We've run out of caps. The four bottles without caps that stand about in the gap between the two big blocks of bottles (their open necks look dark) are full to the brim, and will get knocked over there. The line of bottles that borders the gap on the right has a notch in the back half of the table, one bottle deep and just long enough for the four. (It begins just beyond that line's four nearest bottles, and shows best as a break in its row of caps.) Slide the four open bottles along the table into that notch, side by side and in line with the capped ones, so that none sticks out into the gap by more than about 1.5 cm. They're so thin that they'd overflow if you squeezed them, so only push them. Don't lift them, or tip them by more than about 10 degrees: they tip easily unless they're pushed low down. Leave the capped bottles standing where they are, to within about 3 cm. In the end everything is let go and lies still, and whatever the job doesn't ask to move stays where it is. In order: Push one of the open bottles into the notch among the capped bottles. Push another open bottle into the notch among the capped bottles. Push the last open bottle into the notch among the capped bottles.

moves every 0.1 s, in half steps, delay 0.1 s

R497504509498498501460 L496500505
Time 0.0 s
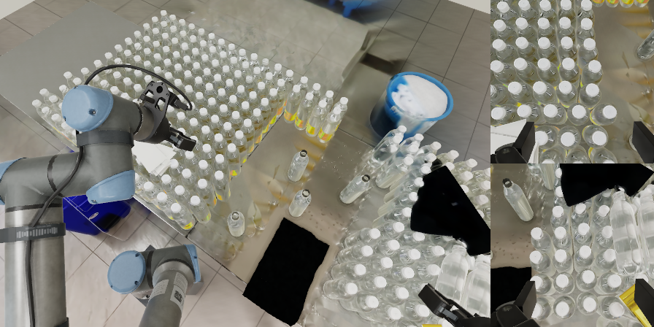C563 R606653245529585544582501443087 L458655346527587541582502442087

R495510518497494502460 L491500508500496500500
R489522544492488506460 L479500522500492500500
R485528563489482505460 L470498530500488500500
R478542592484476508476 L456500542500484500500
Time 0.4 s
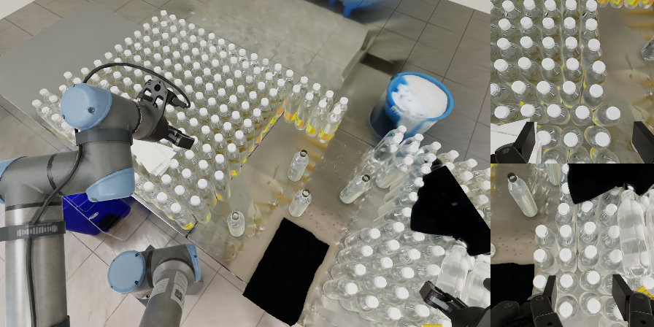C563 R604657251524588541586501448047 L455655349526587542584501446087

R474550604480470509482 L448500548500480500500
R472558616475468510500 L433500555500476500500
R474558614477468508500 L426498558500474500500
R473560617476468507500 L411498561500472500500
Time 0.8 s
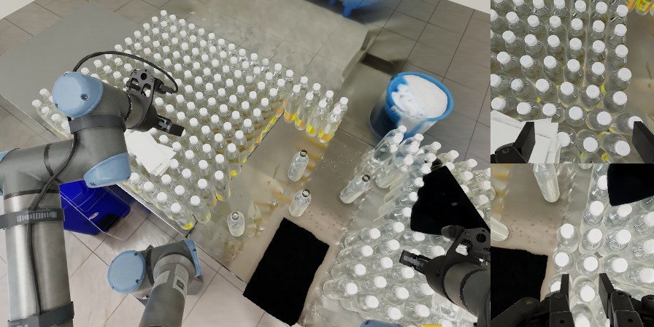C563 R599667271511594532594500466029 L444655359520587545591501458087

R475560616476466507500 L402498562500470500500
R474560614473466504500 L388500559500468500500
R475560613473468504500 L381500556500466500500
R472558616474468501500 L369500550500464500500
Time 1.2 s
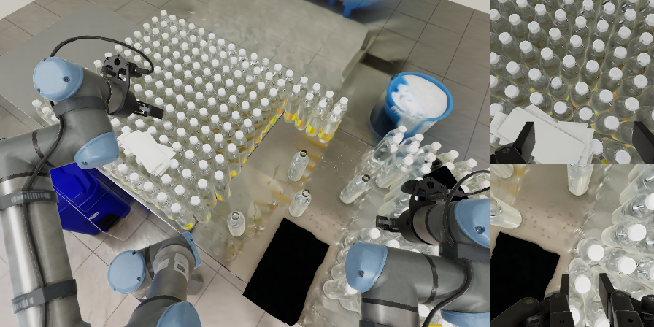C563 R595678293503598517599499486029 L424655369510587548597501477087

R473558617475468502500 L364498546500464500500
R470558617476468500500 L356498537501464502500
R470556617477468498500 L354498531501464502500
R470556617478468496500 L351500519500464500500
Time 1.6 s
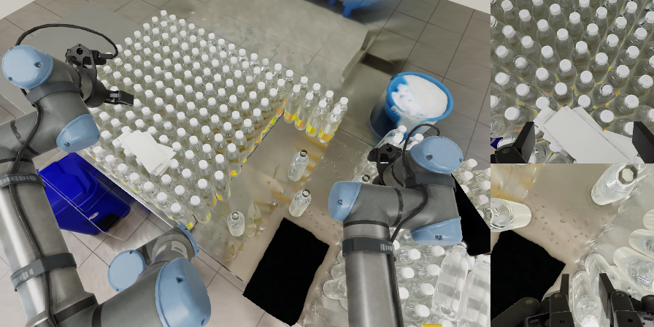C563 R590687311501600504600499504029 L402655376500587549600502497087

R473556617478468496500 L351500512500466500500
R477562617474468494500 L353500500500468500500
R481564614473468492500 L357498495500468500500
R494572608473468489500 L366498487500470500500
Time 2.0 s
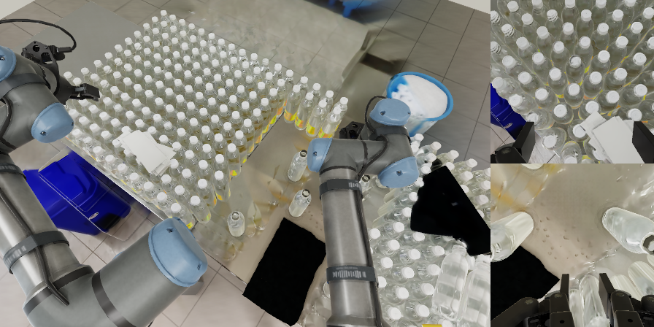C563 R585699336506599486596498527029 L372655378488587548598501521087

R503578604473468489500 L372500483500472500500
R521586592472468487500 L388500477500476500500
R530590584471470486500 L398500477500476500500
R537584562475474485500 L418498478500480500500
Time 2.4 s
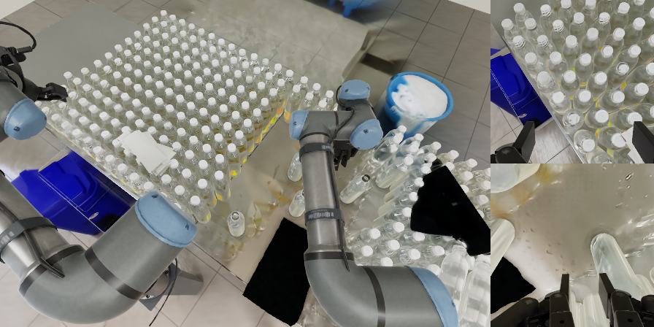C563 R588714353518594472588497546029 L350655374481587545593501537087

R537574547479480487500 L429498481500484500500
R529550529486488490500 L451498485500490500500
R521534520491492494500 L466500489500494500500
R510514508495496496500 L485500496
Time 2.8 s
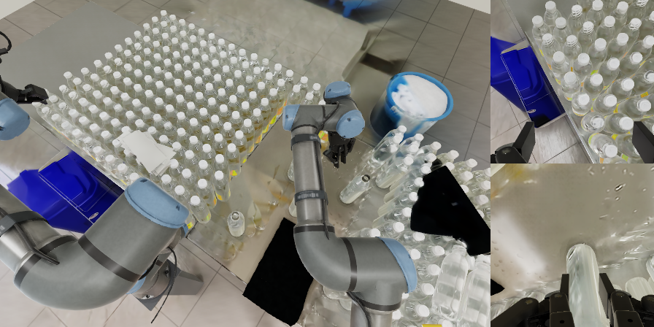C563 R594725360527589464583497555029 L340655371477587543590501545087

R504506502 L492500498
hold
hold
hold
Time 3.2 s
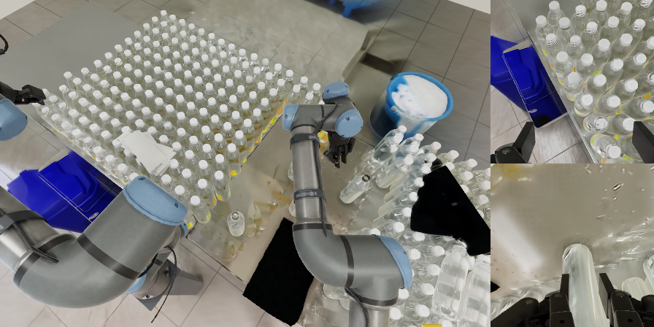C563 R594725360528589464583497556029 L339655371477587543589501545087

hold
R501512497
R502524496
R508554487503502501500
R517574482504504499500
R531604471506514498500
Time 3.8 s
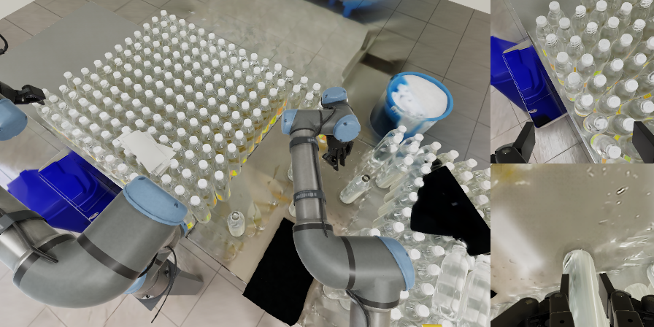C563 R595735358528589464583496555029 L339655371477587543589501545087

R540616470508520497500
R545608470511522498500
R541588472511520498500
R535552466506512498500
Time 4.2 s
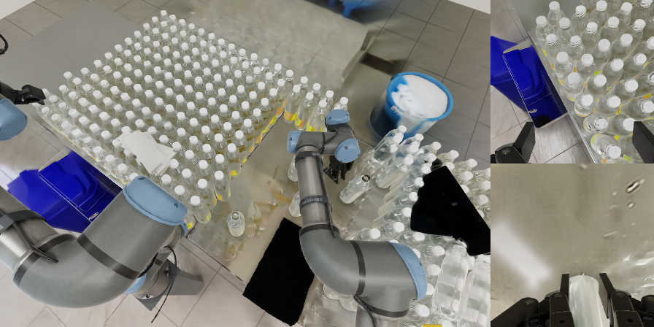C563 R602754353525591466589492544029 L339655371477587543589501545087

R528530459502506499500
R520508462500502500500
R517502472500504500500
R514498478500512500500
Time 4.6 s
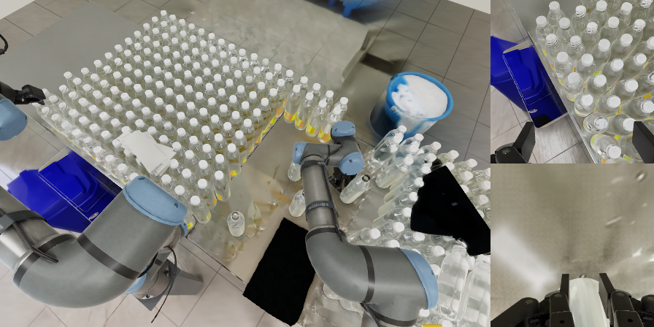C563 R606758347524591466591491541029 L339655371477587543589501545087

R515498480500518500500
R516498474500524500500
R520498472500524500500
R518498466500516500500
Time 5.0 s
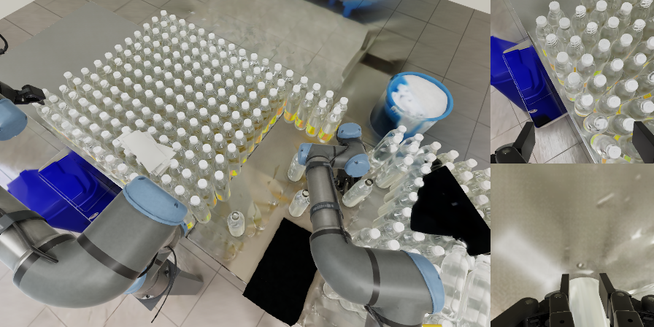C563 R609758342520591463595491529029 L339655371477587543589501545087

R515498466500508500500
R509496467500494500500
R506498469500484500500
R503498469499468503500
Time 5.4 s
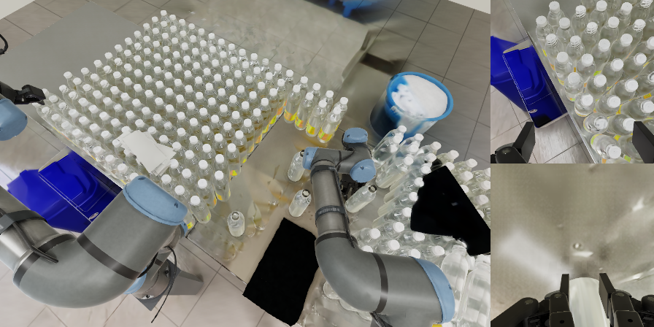C563 R611758336520591463595491530029 L339655371477587543589501545087

R499498469499460506500
R499498469497454507500
R500498471496454505500
R503498472496456505500
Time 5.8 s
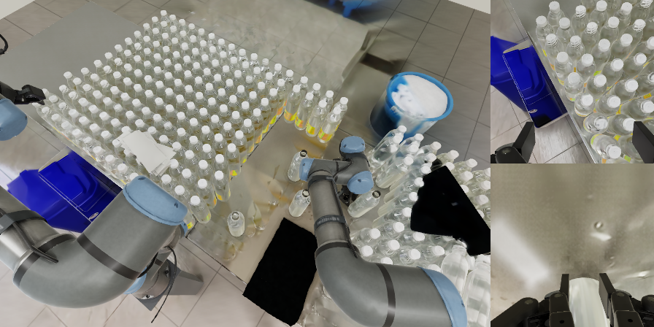C563 R611759331526591468586494551029 L339655371477587543589501545087

R505498475498460504500
R506498477498466504500
R507498478497470502500
R510498479497474502500
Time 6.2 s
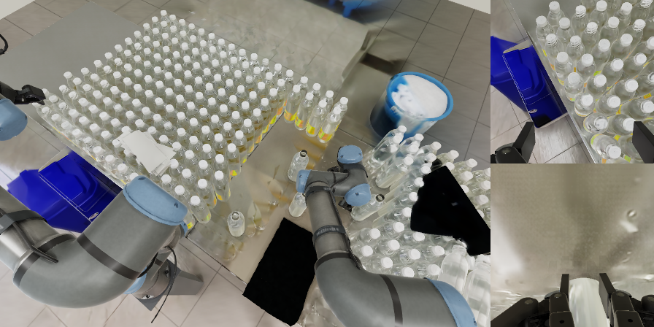C563 R612759326531591473569498573029 L339655371477587543589501545087

R511498481497476502500
R512498485498482501500
R514498485498484501500
R515498487500490500500
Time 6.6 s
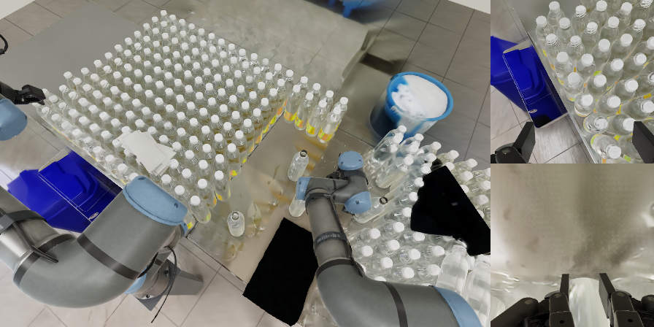C563 R613759323533591476559500581029 L339655371477587543589501545087

R514498488500494500500
R508498494
R505498497
hold
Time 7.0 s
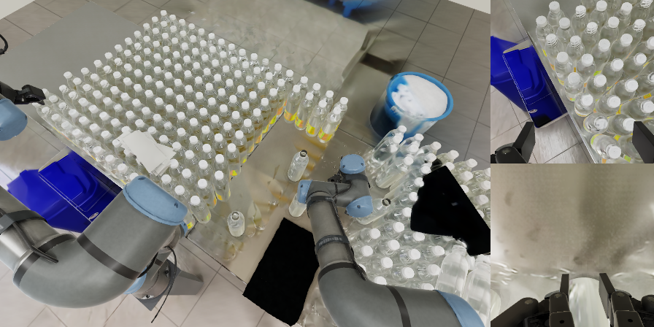C563 R615759322534591477556500583029 L339655371477587543589501545087

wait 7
R492498506
R482494512
R466468528
R458446538
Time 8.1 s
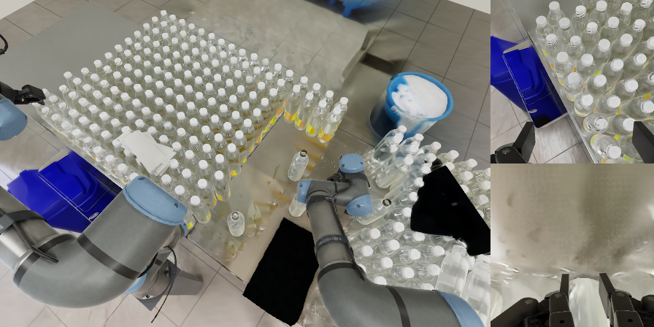C563 R614757323534591477557500582029 L339655371477587543589501545087

R450410551500502500500
R446392556
R434380559
R427384557500498500500
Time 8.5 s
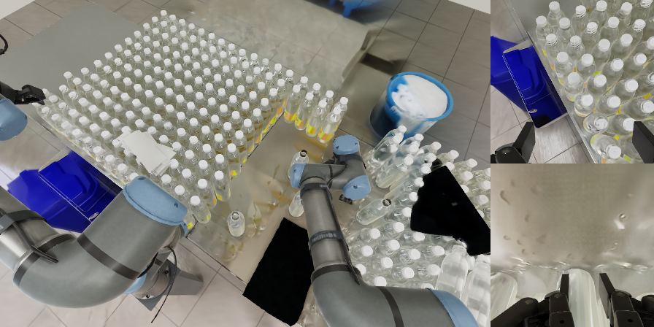C563 R603738333534591476557500582029 L339655371477587543589501545087

R415388553499494498500
R407394548499490498500
R394406543499488498500
R387414540500486500500
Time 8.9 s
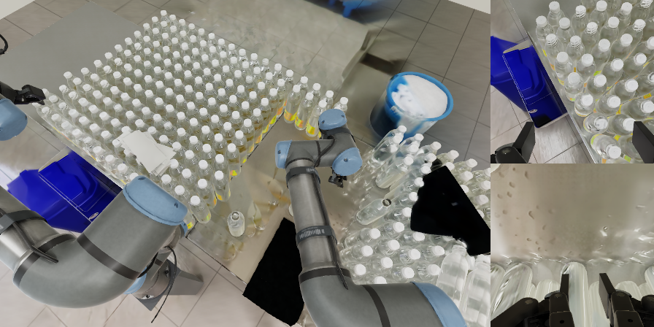C563 R587719342536590477553500585029 L339655371477587543589501545087

R374428532500486500500
R368440526500486500500
R359458516501486497500
R355472511501486497500
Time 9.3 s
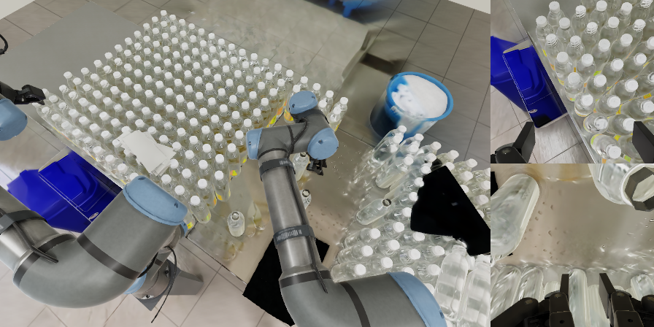C563 R564707347539590480545500589029 L339655371477587543589501545087

R361504490499484498500
R371522476500484500500
R391558450500482500500
R405574439501482497500
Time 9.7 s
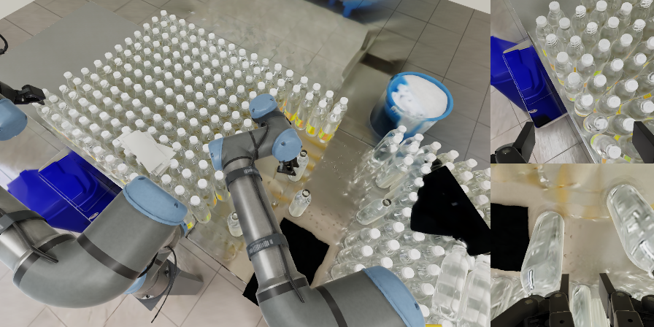C563 R540710343541590484536500593029 L339655371477587543589501545087

R433578437499484498500
R451570446499486498500
R474548462500490500500
R482534473500492500500
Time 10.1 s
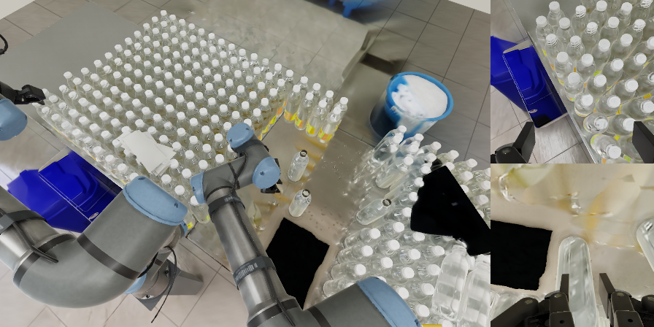C563 R531722333544589487528500596029 L339655371477587543589501545087

R490512490
R493506497
hold
hold
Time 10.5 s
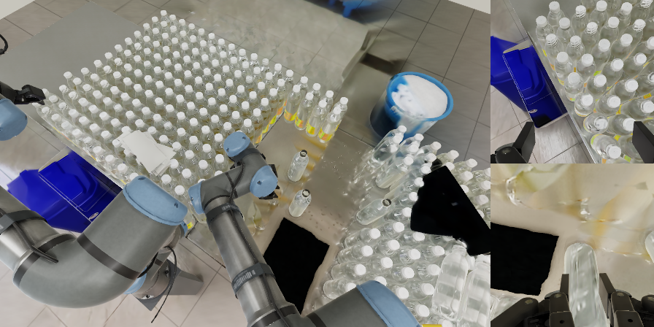C563 R530725331544589488526500597029 L339655371477587543589501545087

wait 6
R503514498
R508526497
R518560495
R527584494
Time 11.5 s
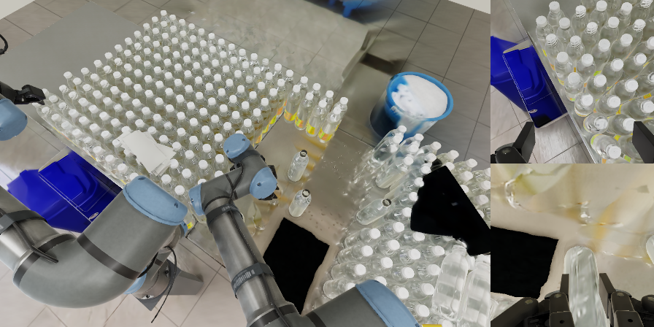C563 R530730331544589488525500597029 L339655371477587543589501545087

R539616490
R545632491
R549618491
R548594492
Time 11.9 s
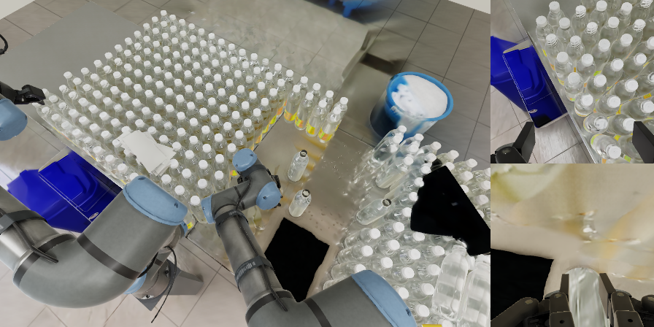C563 R537752329544589488525500597029 L339655371477587543589501545087

R548550489
R549526486
R544504487
R538498489
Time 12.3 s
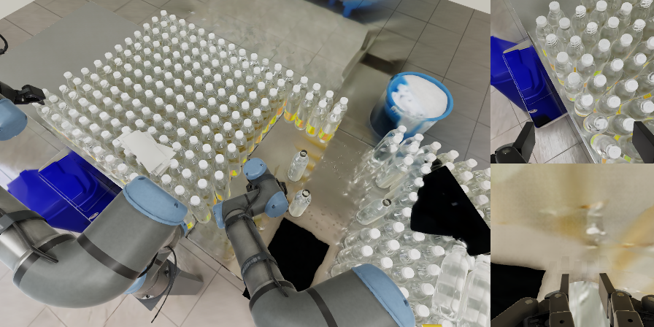C563 R545759327544589488525500597029 L339655371477587543589501545087

R545498489500498500500
R556498484
R574498481
R582498478502498499500
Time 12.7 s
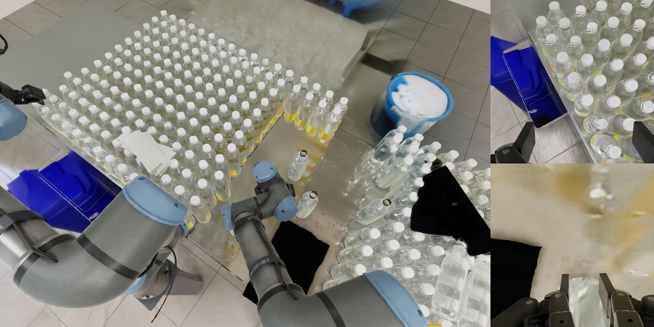C563 R553759325544589488524501597029 L339655371477587543589501545087

R592498479502500499500
R591498477500504500500
R594498478500508500500
R591498477500510500500
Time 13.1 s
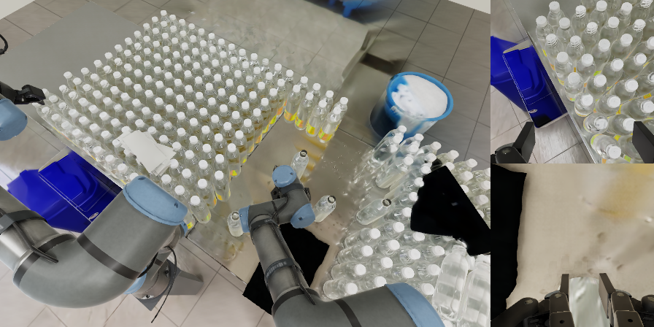C563 R571759321544589488526500597029 L339655371477587543589501545087

R591498477500512500500
R588498477500516500500
R587498475500518500500
R584498474500522500500
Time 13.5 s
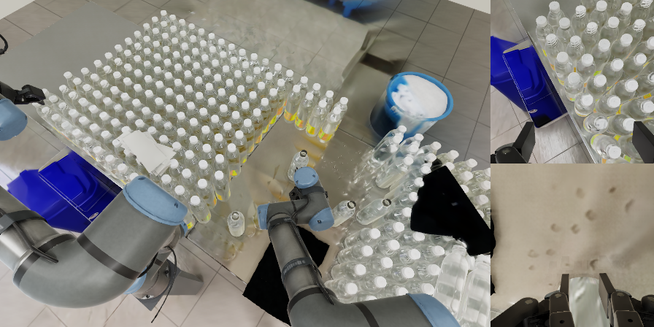C563 R587758317542589484535500594029 L339655371477587543589501545087

R579500473500522500500
R571500473500524500500
R556500476500522500500
R547500480500520500500
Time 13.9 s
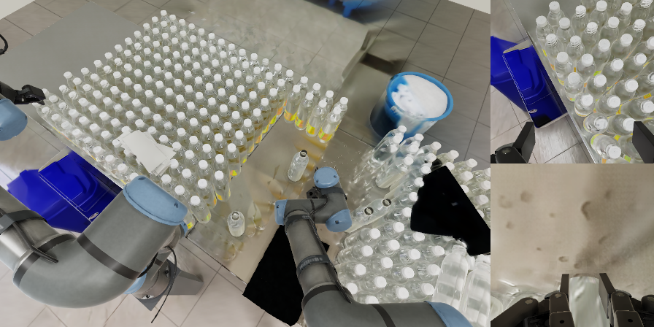C563 R600758312540589478548500588029 L339655371477587543589501545087

R535500484500514500500
R530500487500512500500
R520500491500510500500
R516502492500508500500
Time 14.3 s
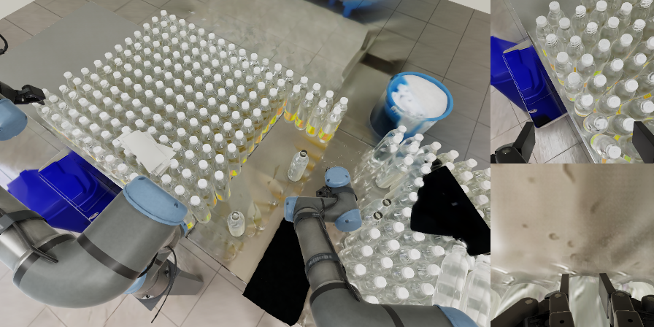C563 R605758310538589475555500584029 L339655371477587543589501545087

R508500494
R505500497
hold
hold
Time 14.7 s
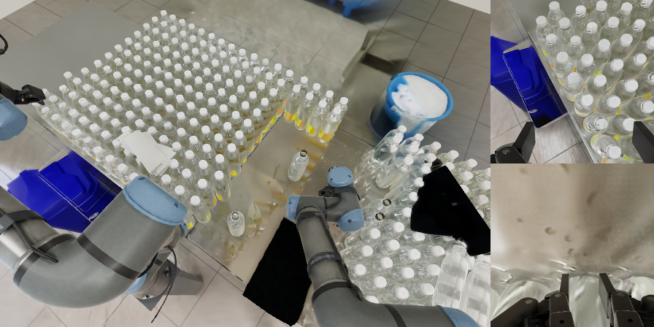C563 R606758310537589475556500583029 L339655371477587543589501545087

hold
R492498503
R482496510
R452488511502490499500
R430482507503482498500
R403474486507468496500
R396472471507460496500
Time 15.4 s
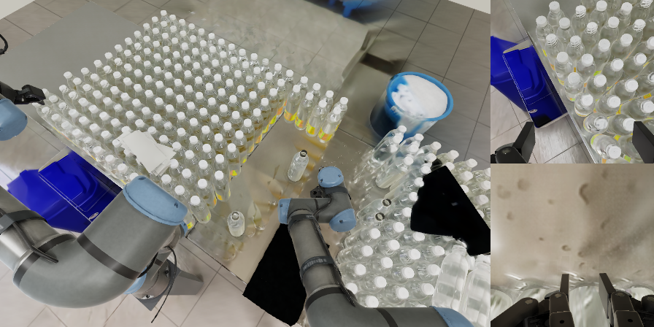C563 R595756310540589480548498588029 L339655371477587543589501545087

R391466453508452497500
R396464447506450498500
R400462437506450498500
R400464437506450498500
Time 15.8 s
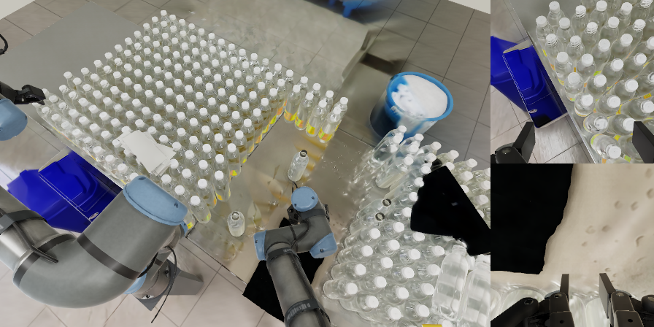C563 R578750302545589495523494597029 L339655371477587543589501545087

R397464437507450500500
R394464439506452501500
R389464443506454501500
R386466446504456499500
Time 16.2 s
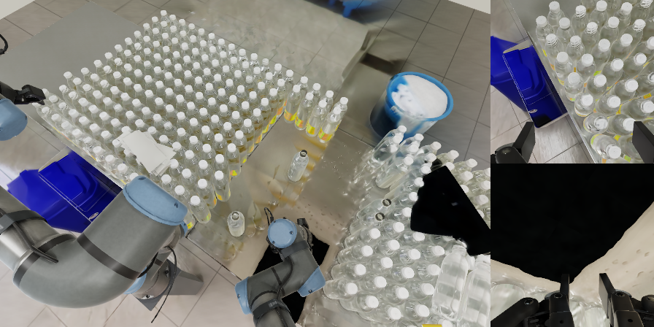C563 R558744291544589512492490599029 L339655371477587543589501545087

R382470450504458499500
R379470454504460499500
R374472460504462502500
R372472464504462502500
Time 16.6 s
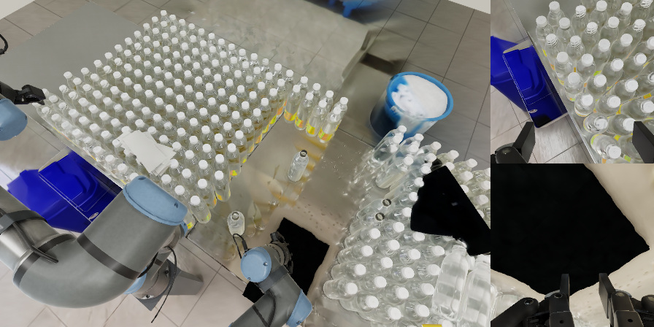C563 R536738282539588526466488593029 L339655371477587543589501545087

R367474471504464502500
R365474475504464502500
R365472490505466504500
R364470498505466504500
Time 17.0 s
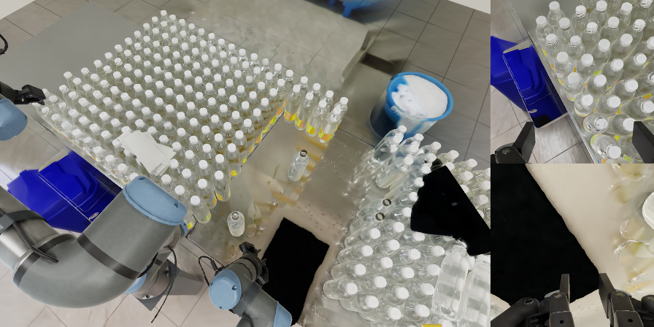C563 R512733276530588536446485583029 L339655371477587543589501545087

R365470519506468506500
R368470529506468506500
R391474542506474506500
R409476544505478504500
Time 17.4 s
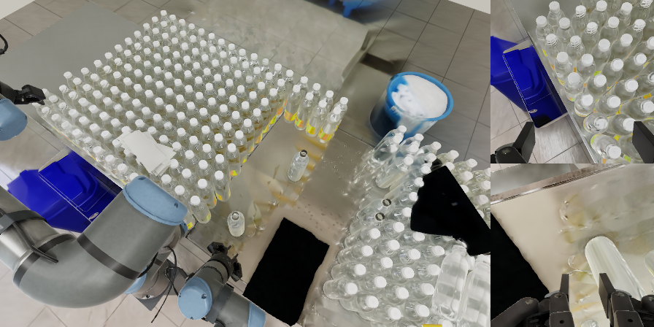C563 R485727281518587545429479568029 L339655371477587543589501545087

R444484538504486502500
R466488528501492502500
R487496513
R493498504
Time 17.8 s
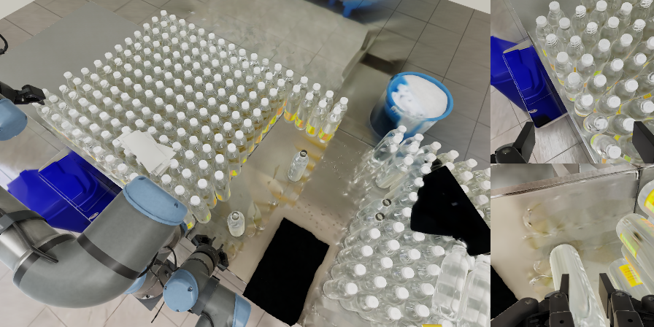C563 R477725286514587547425478563029 L339655371477587543589501545087

hold
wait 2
R502512503
R506524506
R512560514
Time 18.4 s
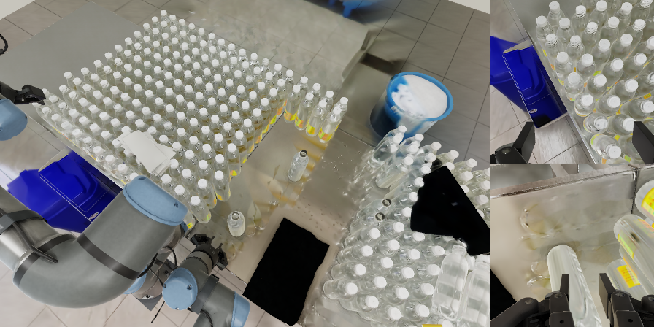C563 R477727287514587547425477563029 L339655371477587543589501545087

R518586519
R525618529
R528628534
R532614536
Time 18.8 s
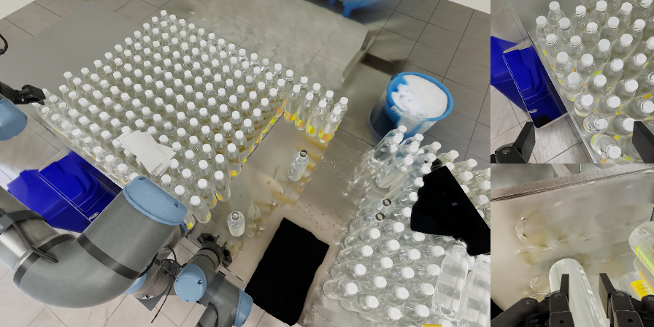C563 R480743291513587548425477562029 L339655371477587543589501545087

R531590535
R531548535
R531524535
R526502531500502500500
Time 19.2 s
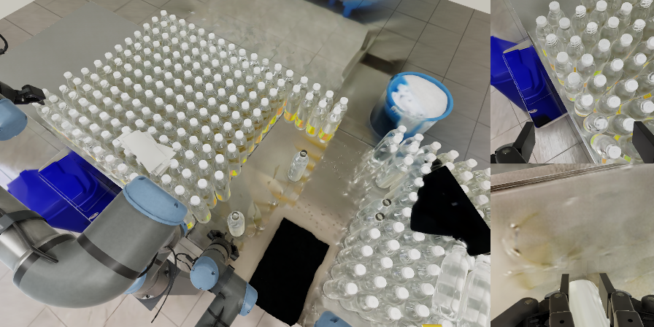C563 R487757298514587547425478563029 L339655371477587543589501545087

R522500529500504500500
R524500532500510500500
R531500539500516500500
R541500550500522500500
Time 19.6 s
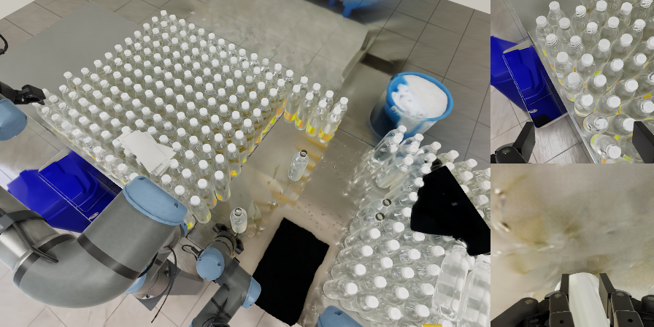C563 R490757303515587547428478565029 L339655371477587543589501545087

R549500558500524500500
R556500561502526499500
R559502559502528499500
R560500553500530500500
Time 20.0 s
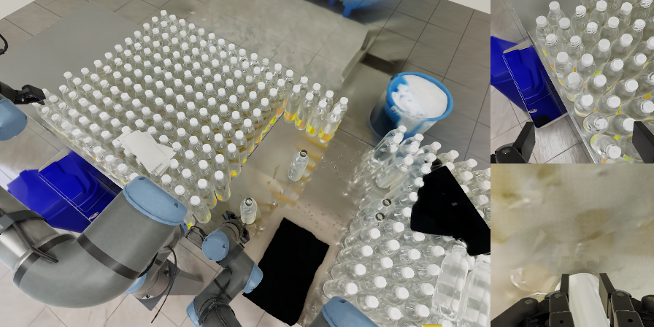C563 R500757315524587544440477577029 L339655371477587543589501545087

R562500552500530500500
R564500548500530500500
R565502546500530500500
R567500542500532500500
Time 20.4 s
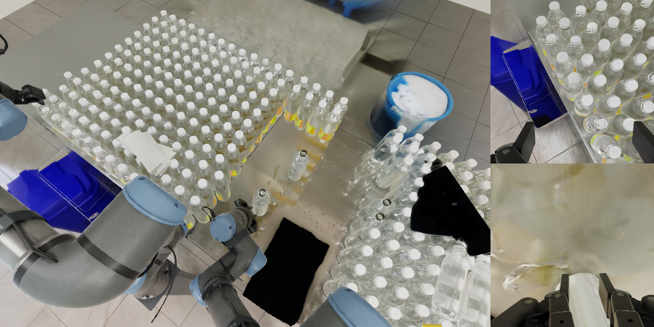C563 R512757324531587538456477587029 L339655371477587543589501545087

R570500539500532500500
R572500536500530500500
R575502532500530500500
R577500528500528500500
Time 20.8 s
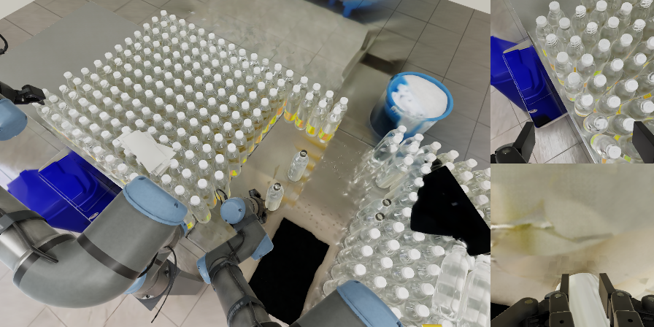C563 R524757330538587531474477594029 L339655371477587543589501545087

R580500526500528500500
R584500521500524500500
R584502518500522500500
R587502514499518498500
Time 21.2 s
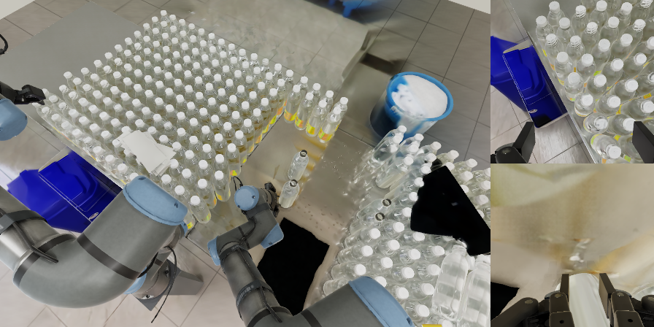C563 R539757334543587525490477597029 L339655371477587543589501545087

R588500513499518498500
R592500508499514498500
R593500505500510500500
R593502502497506499500
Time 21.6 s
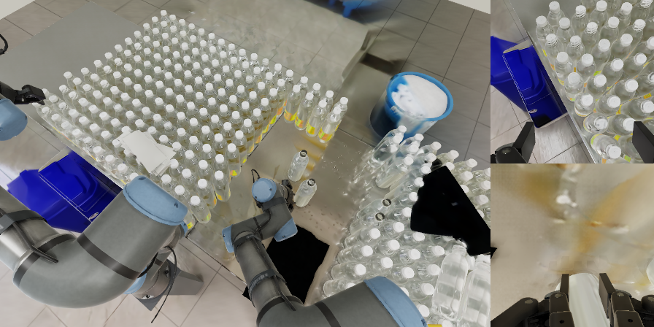C563 R556757336545587520499478598029 L339655371477587543589501545087

R592502500496504501500
R594502499493502500500
R592502500493500500500
R592502500491498501500
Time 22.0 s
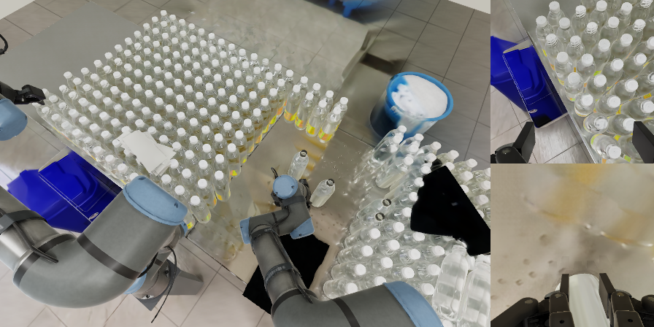C563 R570757336545587517500481598029 L339655371477587543589501545087

R591502499490496500500
R593502498488498501500
R591502499487498499500
R590504502488504501500
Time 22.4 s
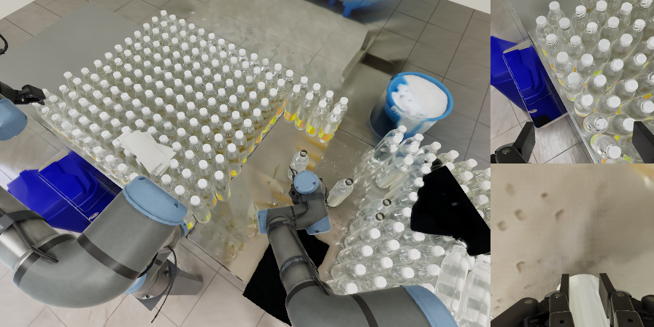C563 R587758336545588512499487599029 L339655371477587543589501545087

R588504501488506501500
R583504502490518500500
R579502502490524500500
R570502503493534500500
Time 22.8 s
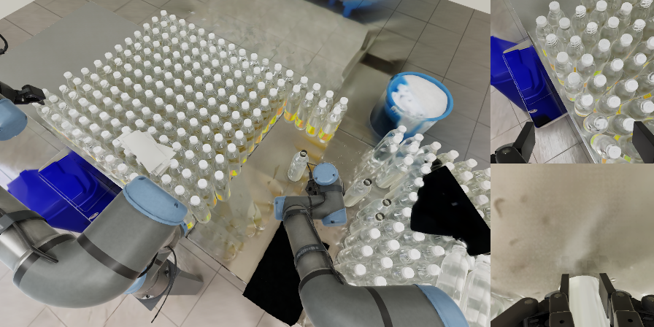C563 R603758336546589503505494600029 L339655371477587543589501545087

R566502501494538502500
R555502499494542502500
R551502497496542501500
R543502495496538501500
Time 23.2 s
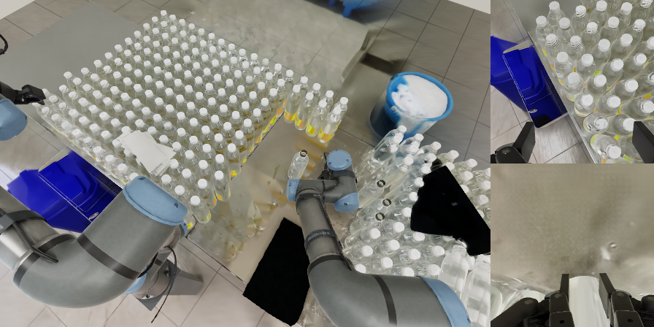C563 R614758337544589488529499596029 L339655371477587543589501545087

R540502495498532501500
R532502493498526501500
R529502493500522500500
R522502493500518500500
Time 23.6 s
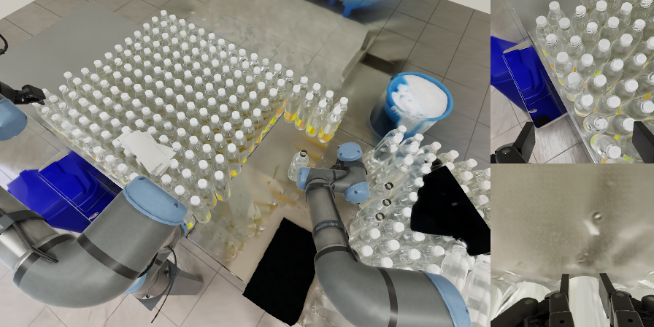C563 R621758336540589478549500587029 L339655371477587543589501545087

R520502494500514500500
R515502494500510500500
R514500495500508500500
R508500497
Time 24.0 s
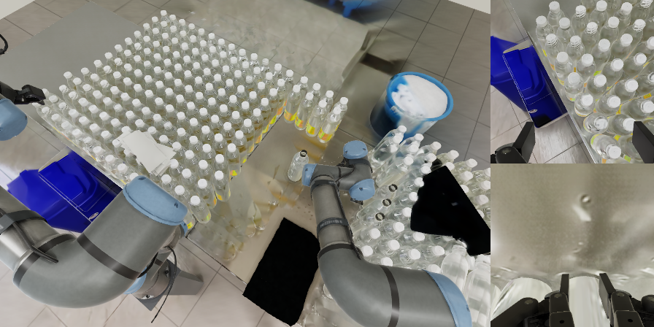C563 R624758335538589475555500584029 L339655371477587543589501545087

R503500498
R502502499
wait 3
R492498506
R479496512
R456474506500490500500
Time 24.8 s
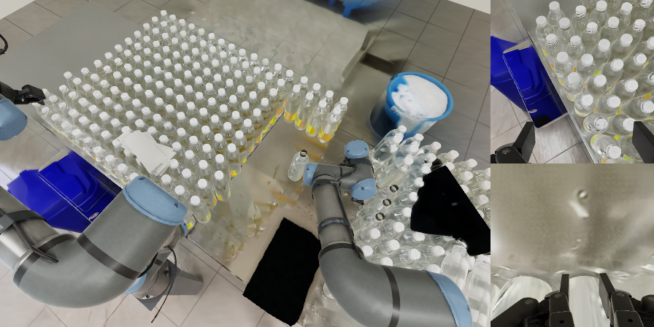C563 R623758335538589474556500583029 L339655371477587543589501545087

R442456496500480500500
R432430467500464500500
R431420448500454500500
R418420440500448500500
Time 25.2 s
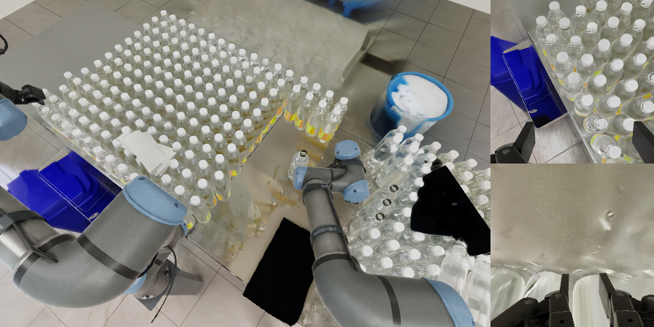C563 R612748330542589482540500592029 L339655371477587543589501545087

R408426446500446500500
R387440465500450500500
R374450481502452499500
R360464503502460499500
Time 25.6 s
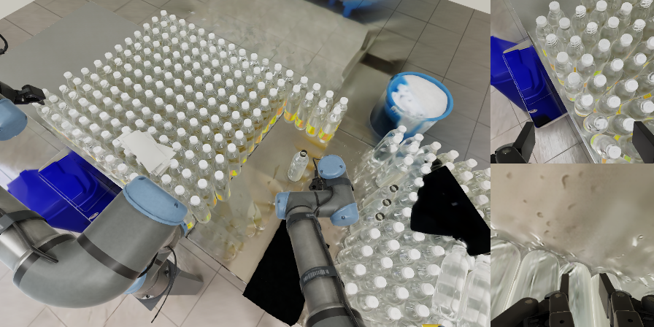C563 R592737323545589496508500600029 L339655371477587543589501545087

R358470511500462500500
R357474527500466500500
R357476534500466500500
R359478549500470500500
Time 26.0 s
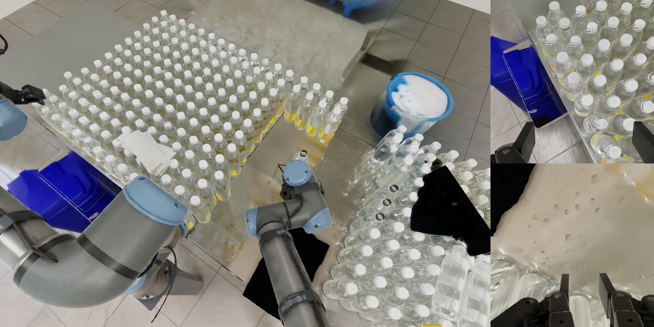C563 R570732326545589505488500599029 L339655371477587543589501545087

R363476561500470500500
R374478581500474500500
R380480593500476500500
R406482597500482500500
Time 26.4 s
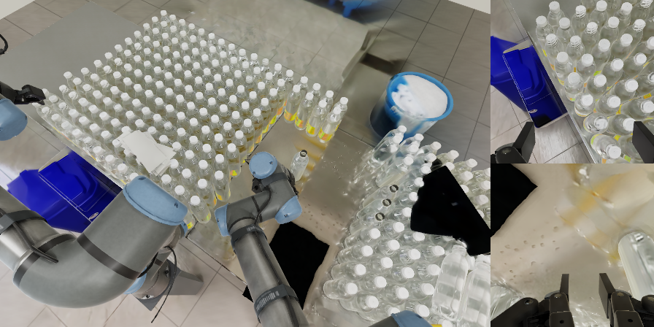C563 R543728340543589514469500595029 L339655371477587543589501545087

R428484590500486500500
R460488566500492500500
R473492545
R489496519
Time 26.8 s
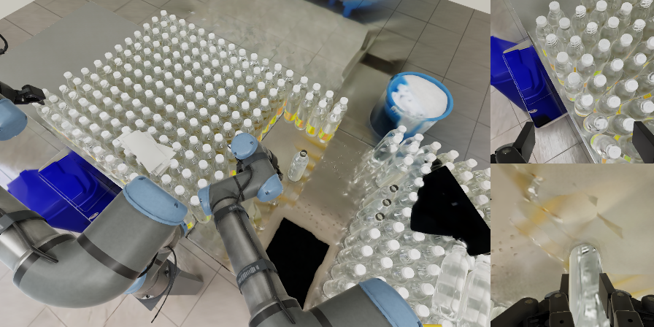C563 R533726353542589517463500593029 L339655371477587543589501545087

R494498509
hold
hold
R501512502
R504522502
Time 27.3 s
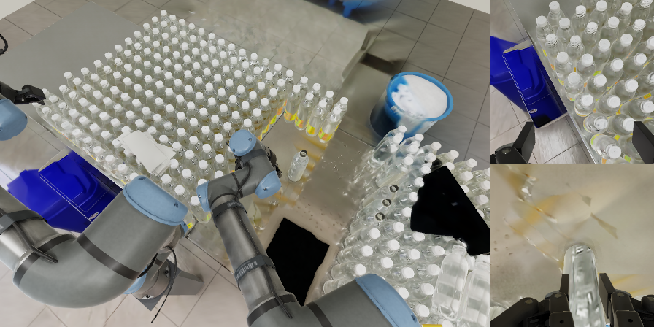C563 R533726355542589517463500593029 L339655371477587543589501545087

R514556507
R523580509
R536612514
R543626517
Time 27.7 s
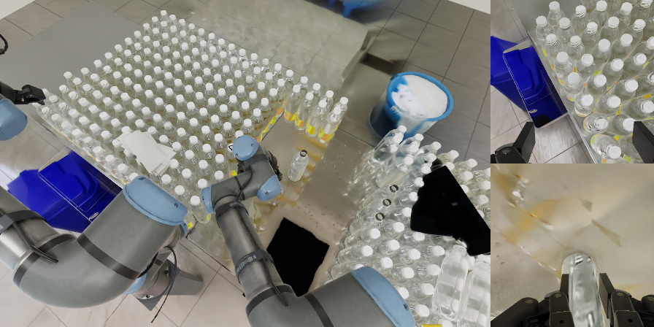C563 R536739357542589517462500593029 L339655371477587543589501545087

R548618518
R546600517
R546558517
R546532517
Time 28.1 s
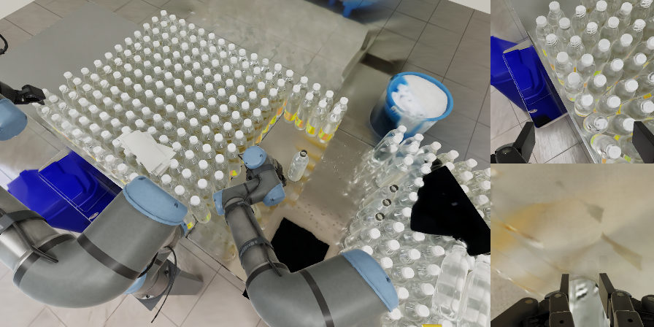C563 R544758360542589517462500593029 L339655371477587543589501545087

R539506515
R531502513500504500500
R523500513500512500500
R525500515500518500500
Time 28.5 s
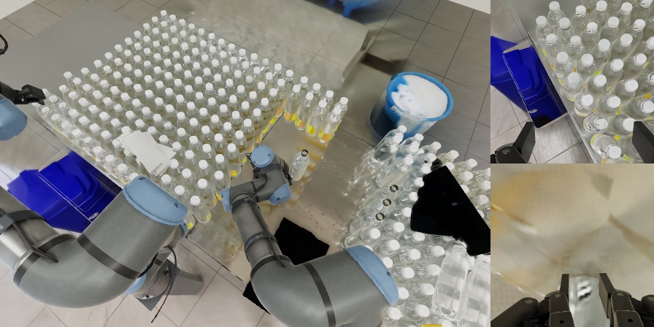C563 R550758363543589516465500594029 L339655371477587543589501545087

R534500518500526500500
R542500520500532500500
R555500521500538500500
R558502518500538500500
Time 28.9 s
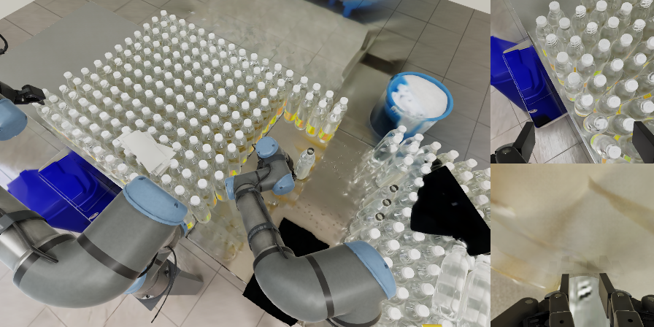C563 R555758366544589509480500598029 L339655371477587543589501545087

R568502515500538500500
R568502512500536500500
R574500506500534500500
R574500503500530500500
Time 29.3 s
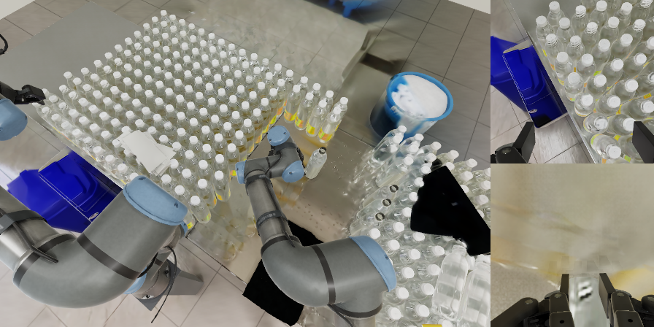C563 R567758369545589498504500600029 L339655371477587543589501545087

R578502498500528500500
R579502495500528500500
R580502489500526500500
R580500487500524500500
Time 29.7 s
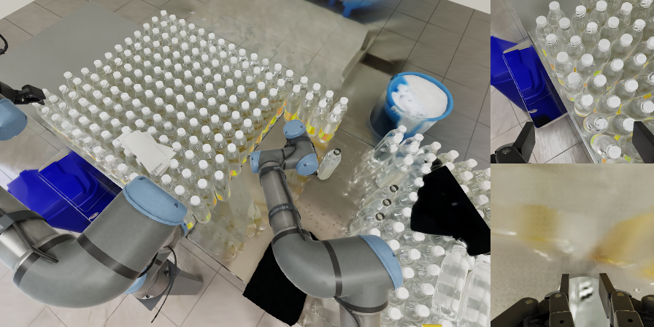C563 R581758368544589490522500598029 L339655371477587543589501545087

R581500481500522500500
R583500480500520500500
R582502476500520500500
R583502473500518500500
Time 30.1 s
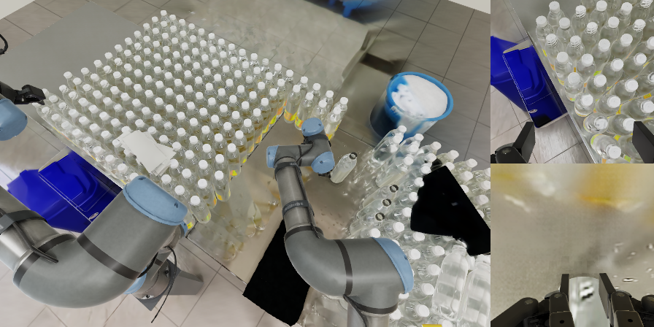C563 R596758365543589484535500594029 L339655371477587543589501545087

R582500468500518500500
R581500467500516500500
R580500465500514500500
R579500463500514500500
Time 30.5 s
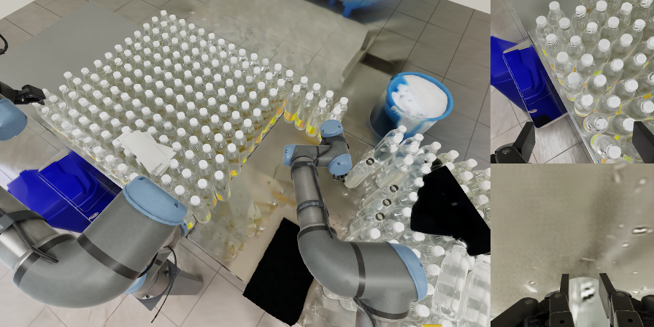C563 R612759359540589479546500589029 L339655371477587543589501545087

R577500460500514500500
R577496460500514500500
R565496464500510500500
R556496469500508500500
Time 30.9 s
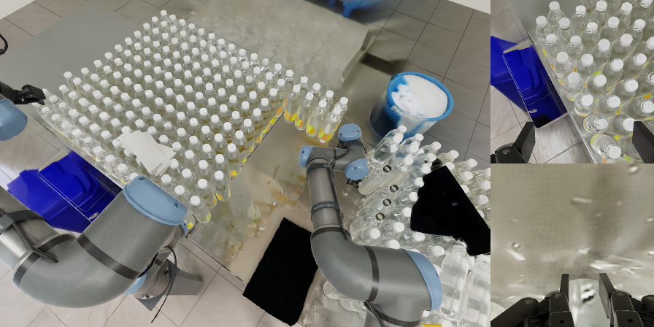C563 R624759353539589476552500585029 L339655371477587543589501545087

R541496475500506500500
R534496479500506500500
R523496484
R518498488
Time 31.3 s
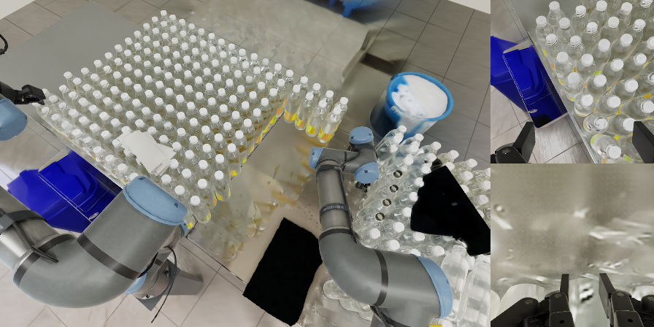C563 R632759348538589474556501583029 L339655371477587543589501545087

R510498493
R506496498
R503496501
R502496499
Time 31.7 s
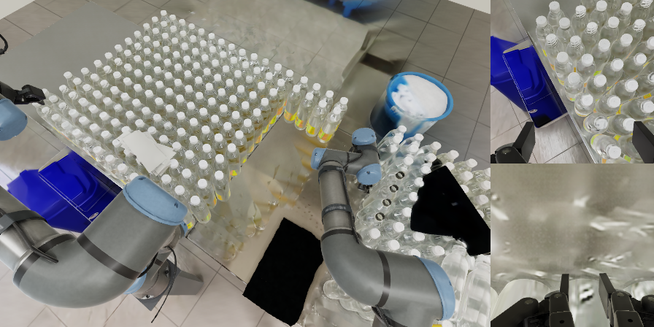C563 R633759348538589474556500583029 L339655371477587543589501545087

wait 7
R492498506
R482496512
R465476519501502502500
R452458518502502503500
R451420502503500505540
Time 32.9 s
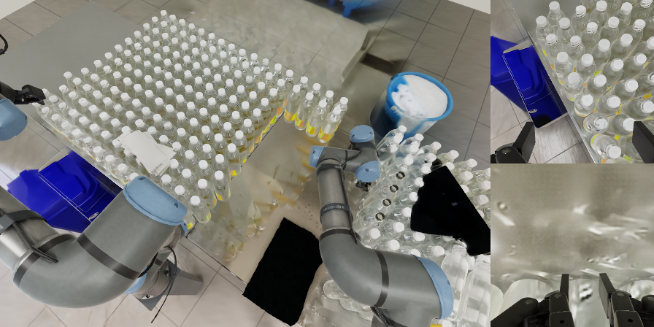C563 R629755350537589474557501582029 L339655371477587543589501545087

R455392487505498504540
R463374470503498505540
R467370462502500503540
R471368454502500503530
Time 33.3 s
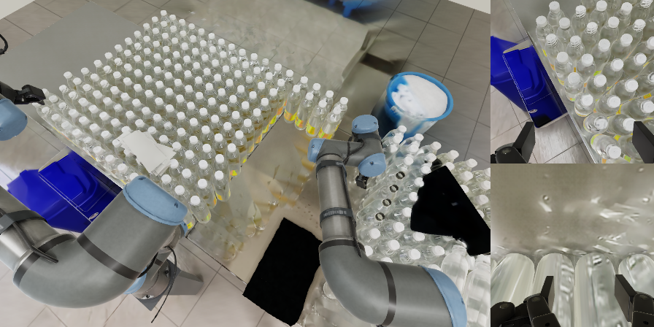C563 R622733345534591476556500583071 L339655371477587543589501545087

R473368453501500502517
R475368449
R476368451501500502500
R480368449502500503500
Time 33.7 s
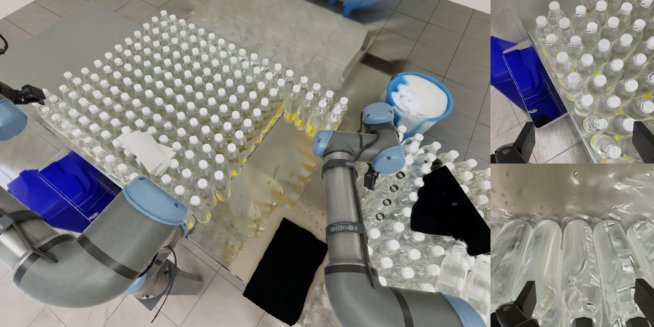C563 R618709336534591477556500583087 L339655371477587543589501545087

R480372449503500505500
R485390452
R489408459
R494440473
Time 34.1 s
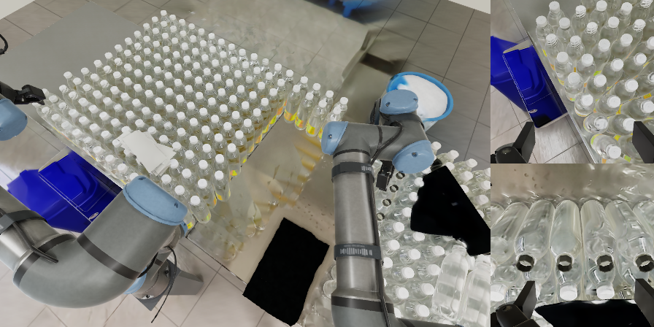C563 R615688327532592478557500582087 L339655371477587543589501545087

R495460482501500502500
R497484492
R499492498
hold
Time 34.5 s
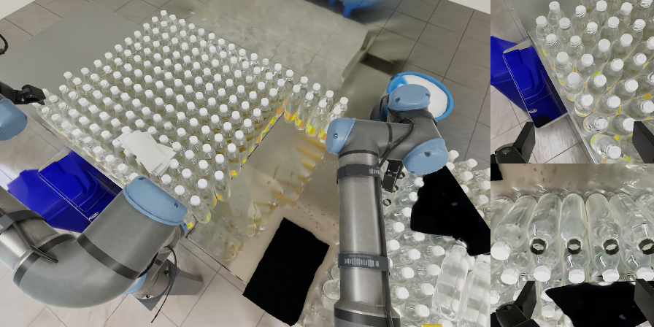C563 R615683324531593478557500582087 L339655371477587543589501545087

hold
hold
hold
hold
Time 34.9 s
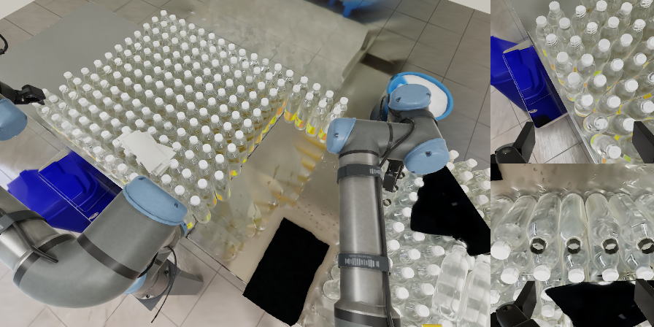C563 R615683324531593479557500582087 L339655371477587543589501545087

hold
hold
hold
hold
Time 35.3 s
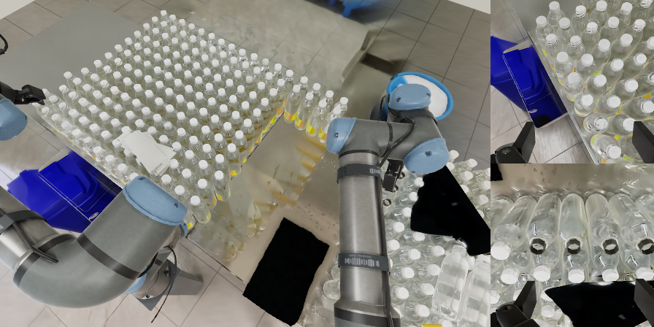C563 R615683324531593478557500582087 L339655371477587543589501545087

hold
hold
hold
hold
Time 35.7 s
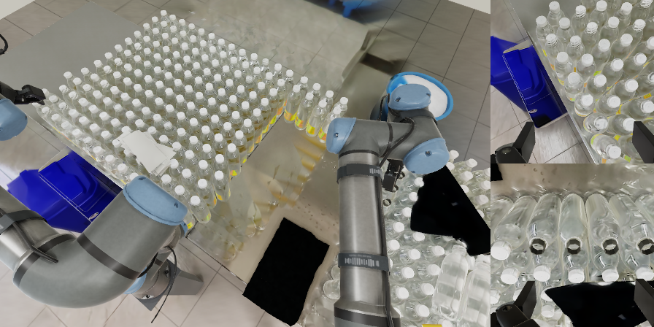C563 R615683324531593478557500582087 L339655371477587543589501545087

hold
hold
hold
hold
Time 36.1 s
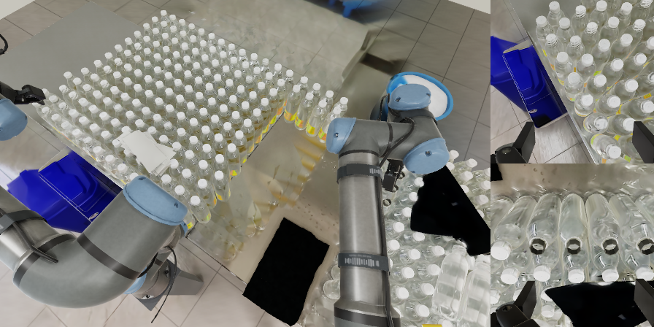C563 R615683324531593478557500582087 L339655371477587543589501545087

done
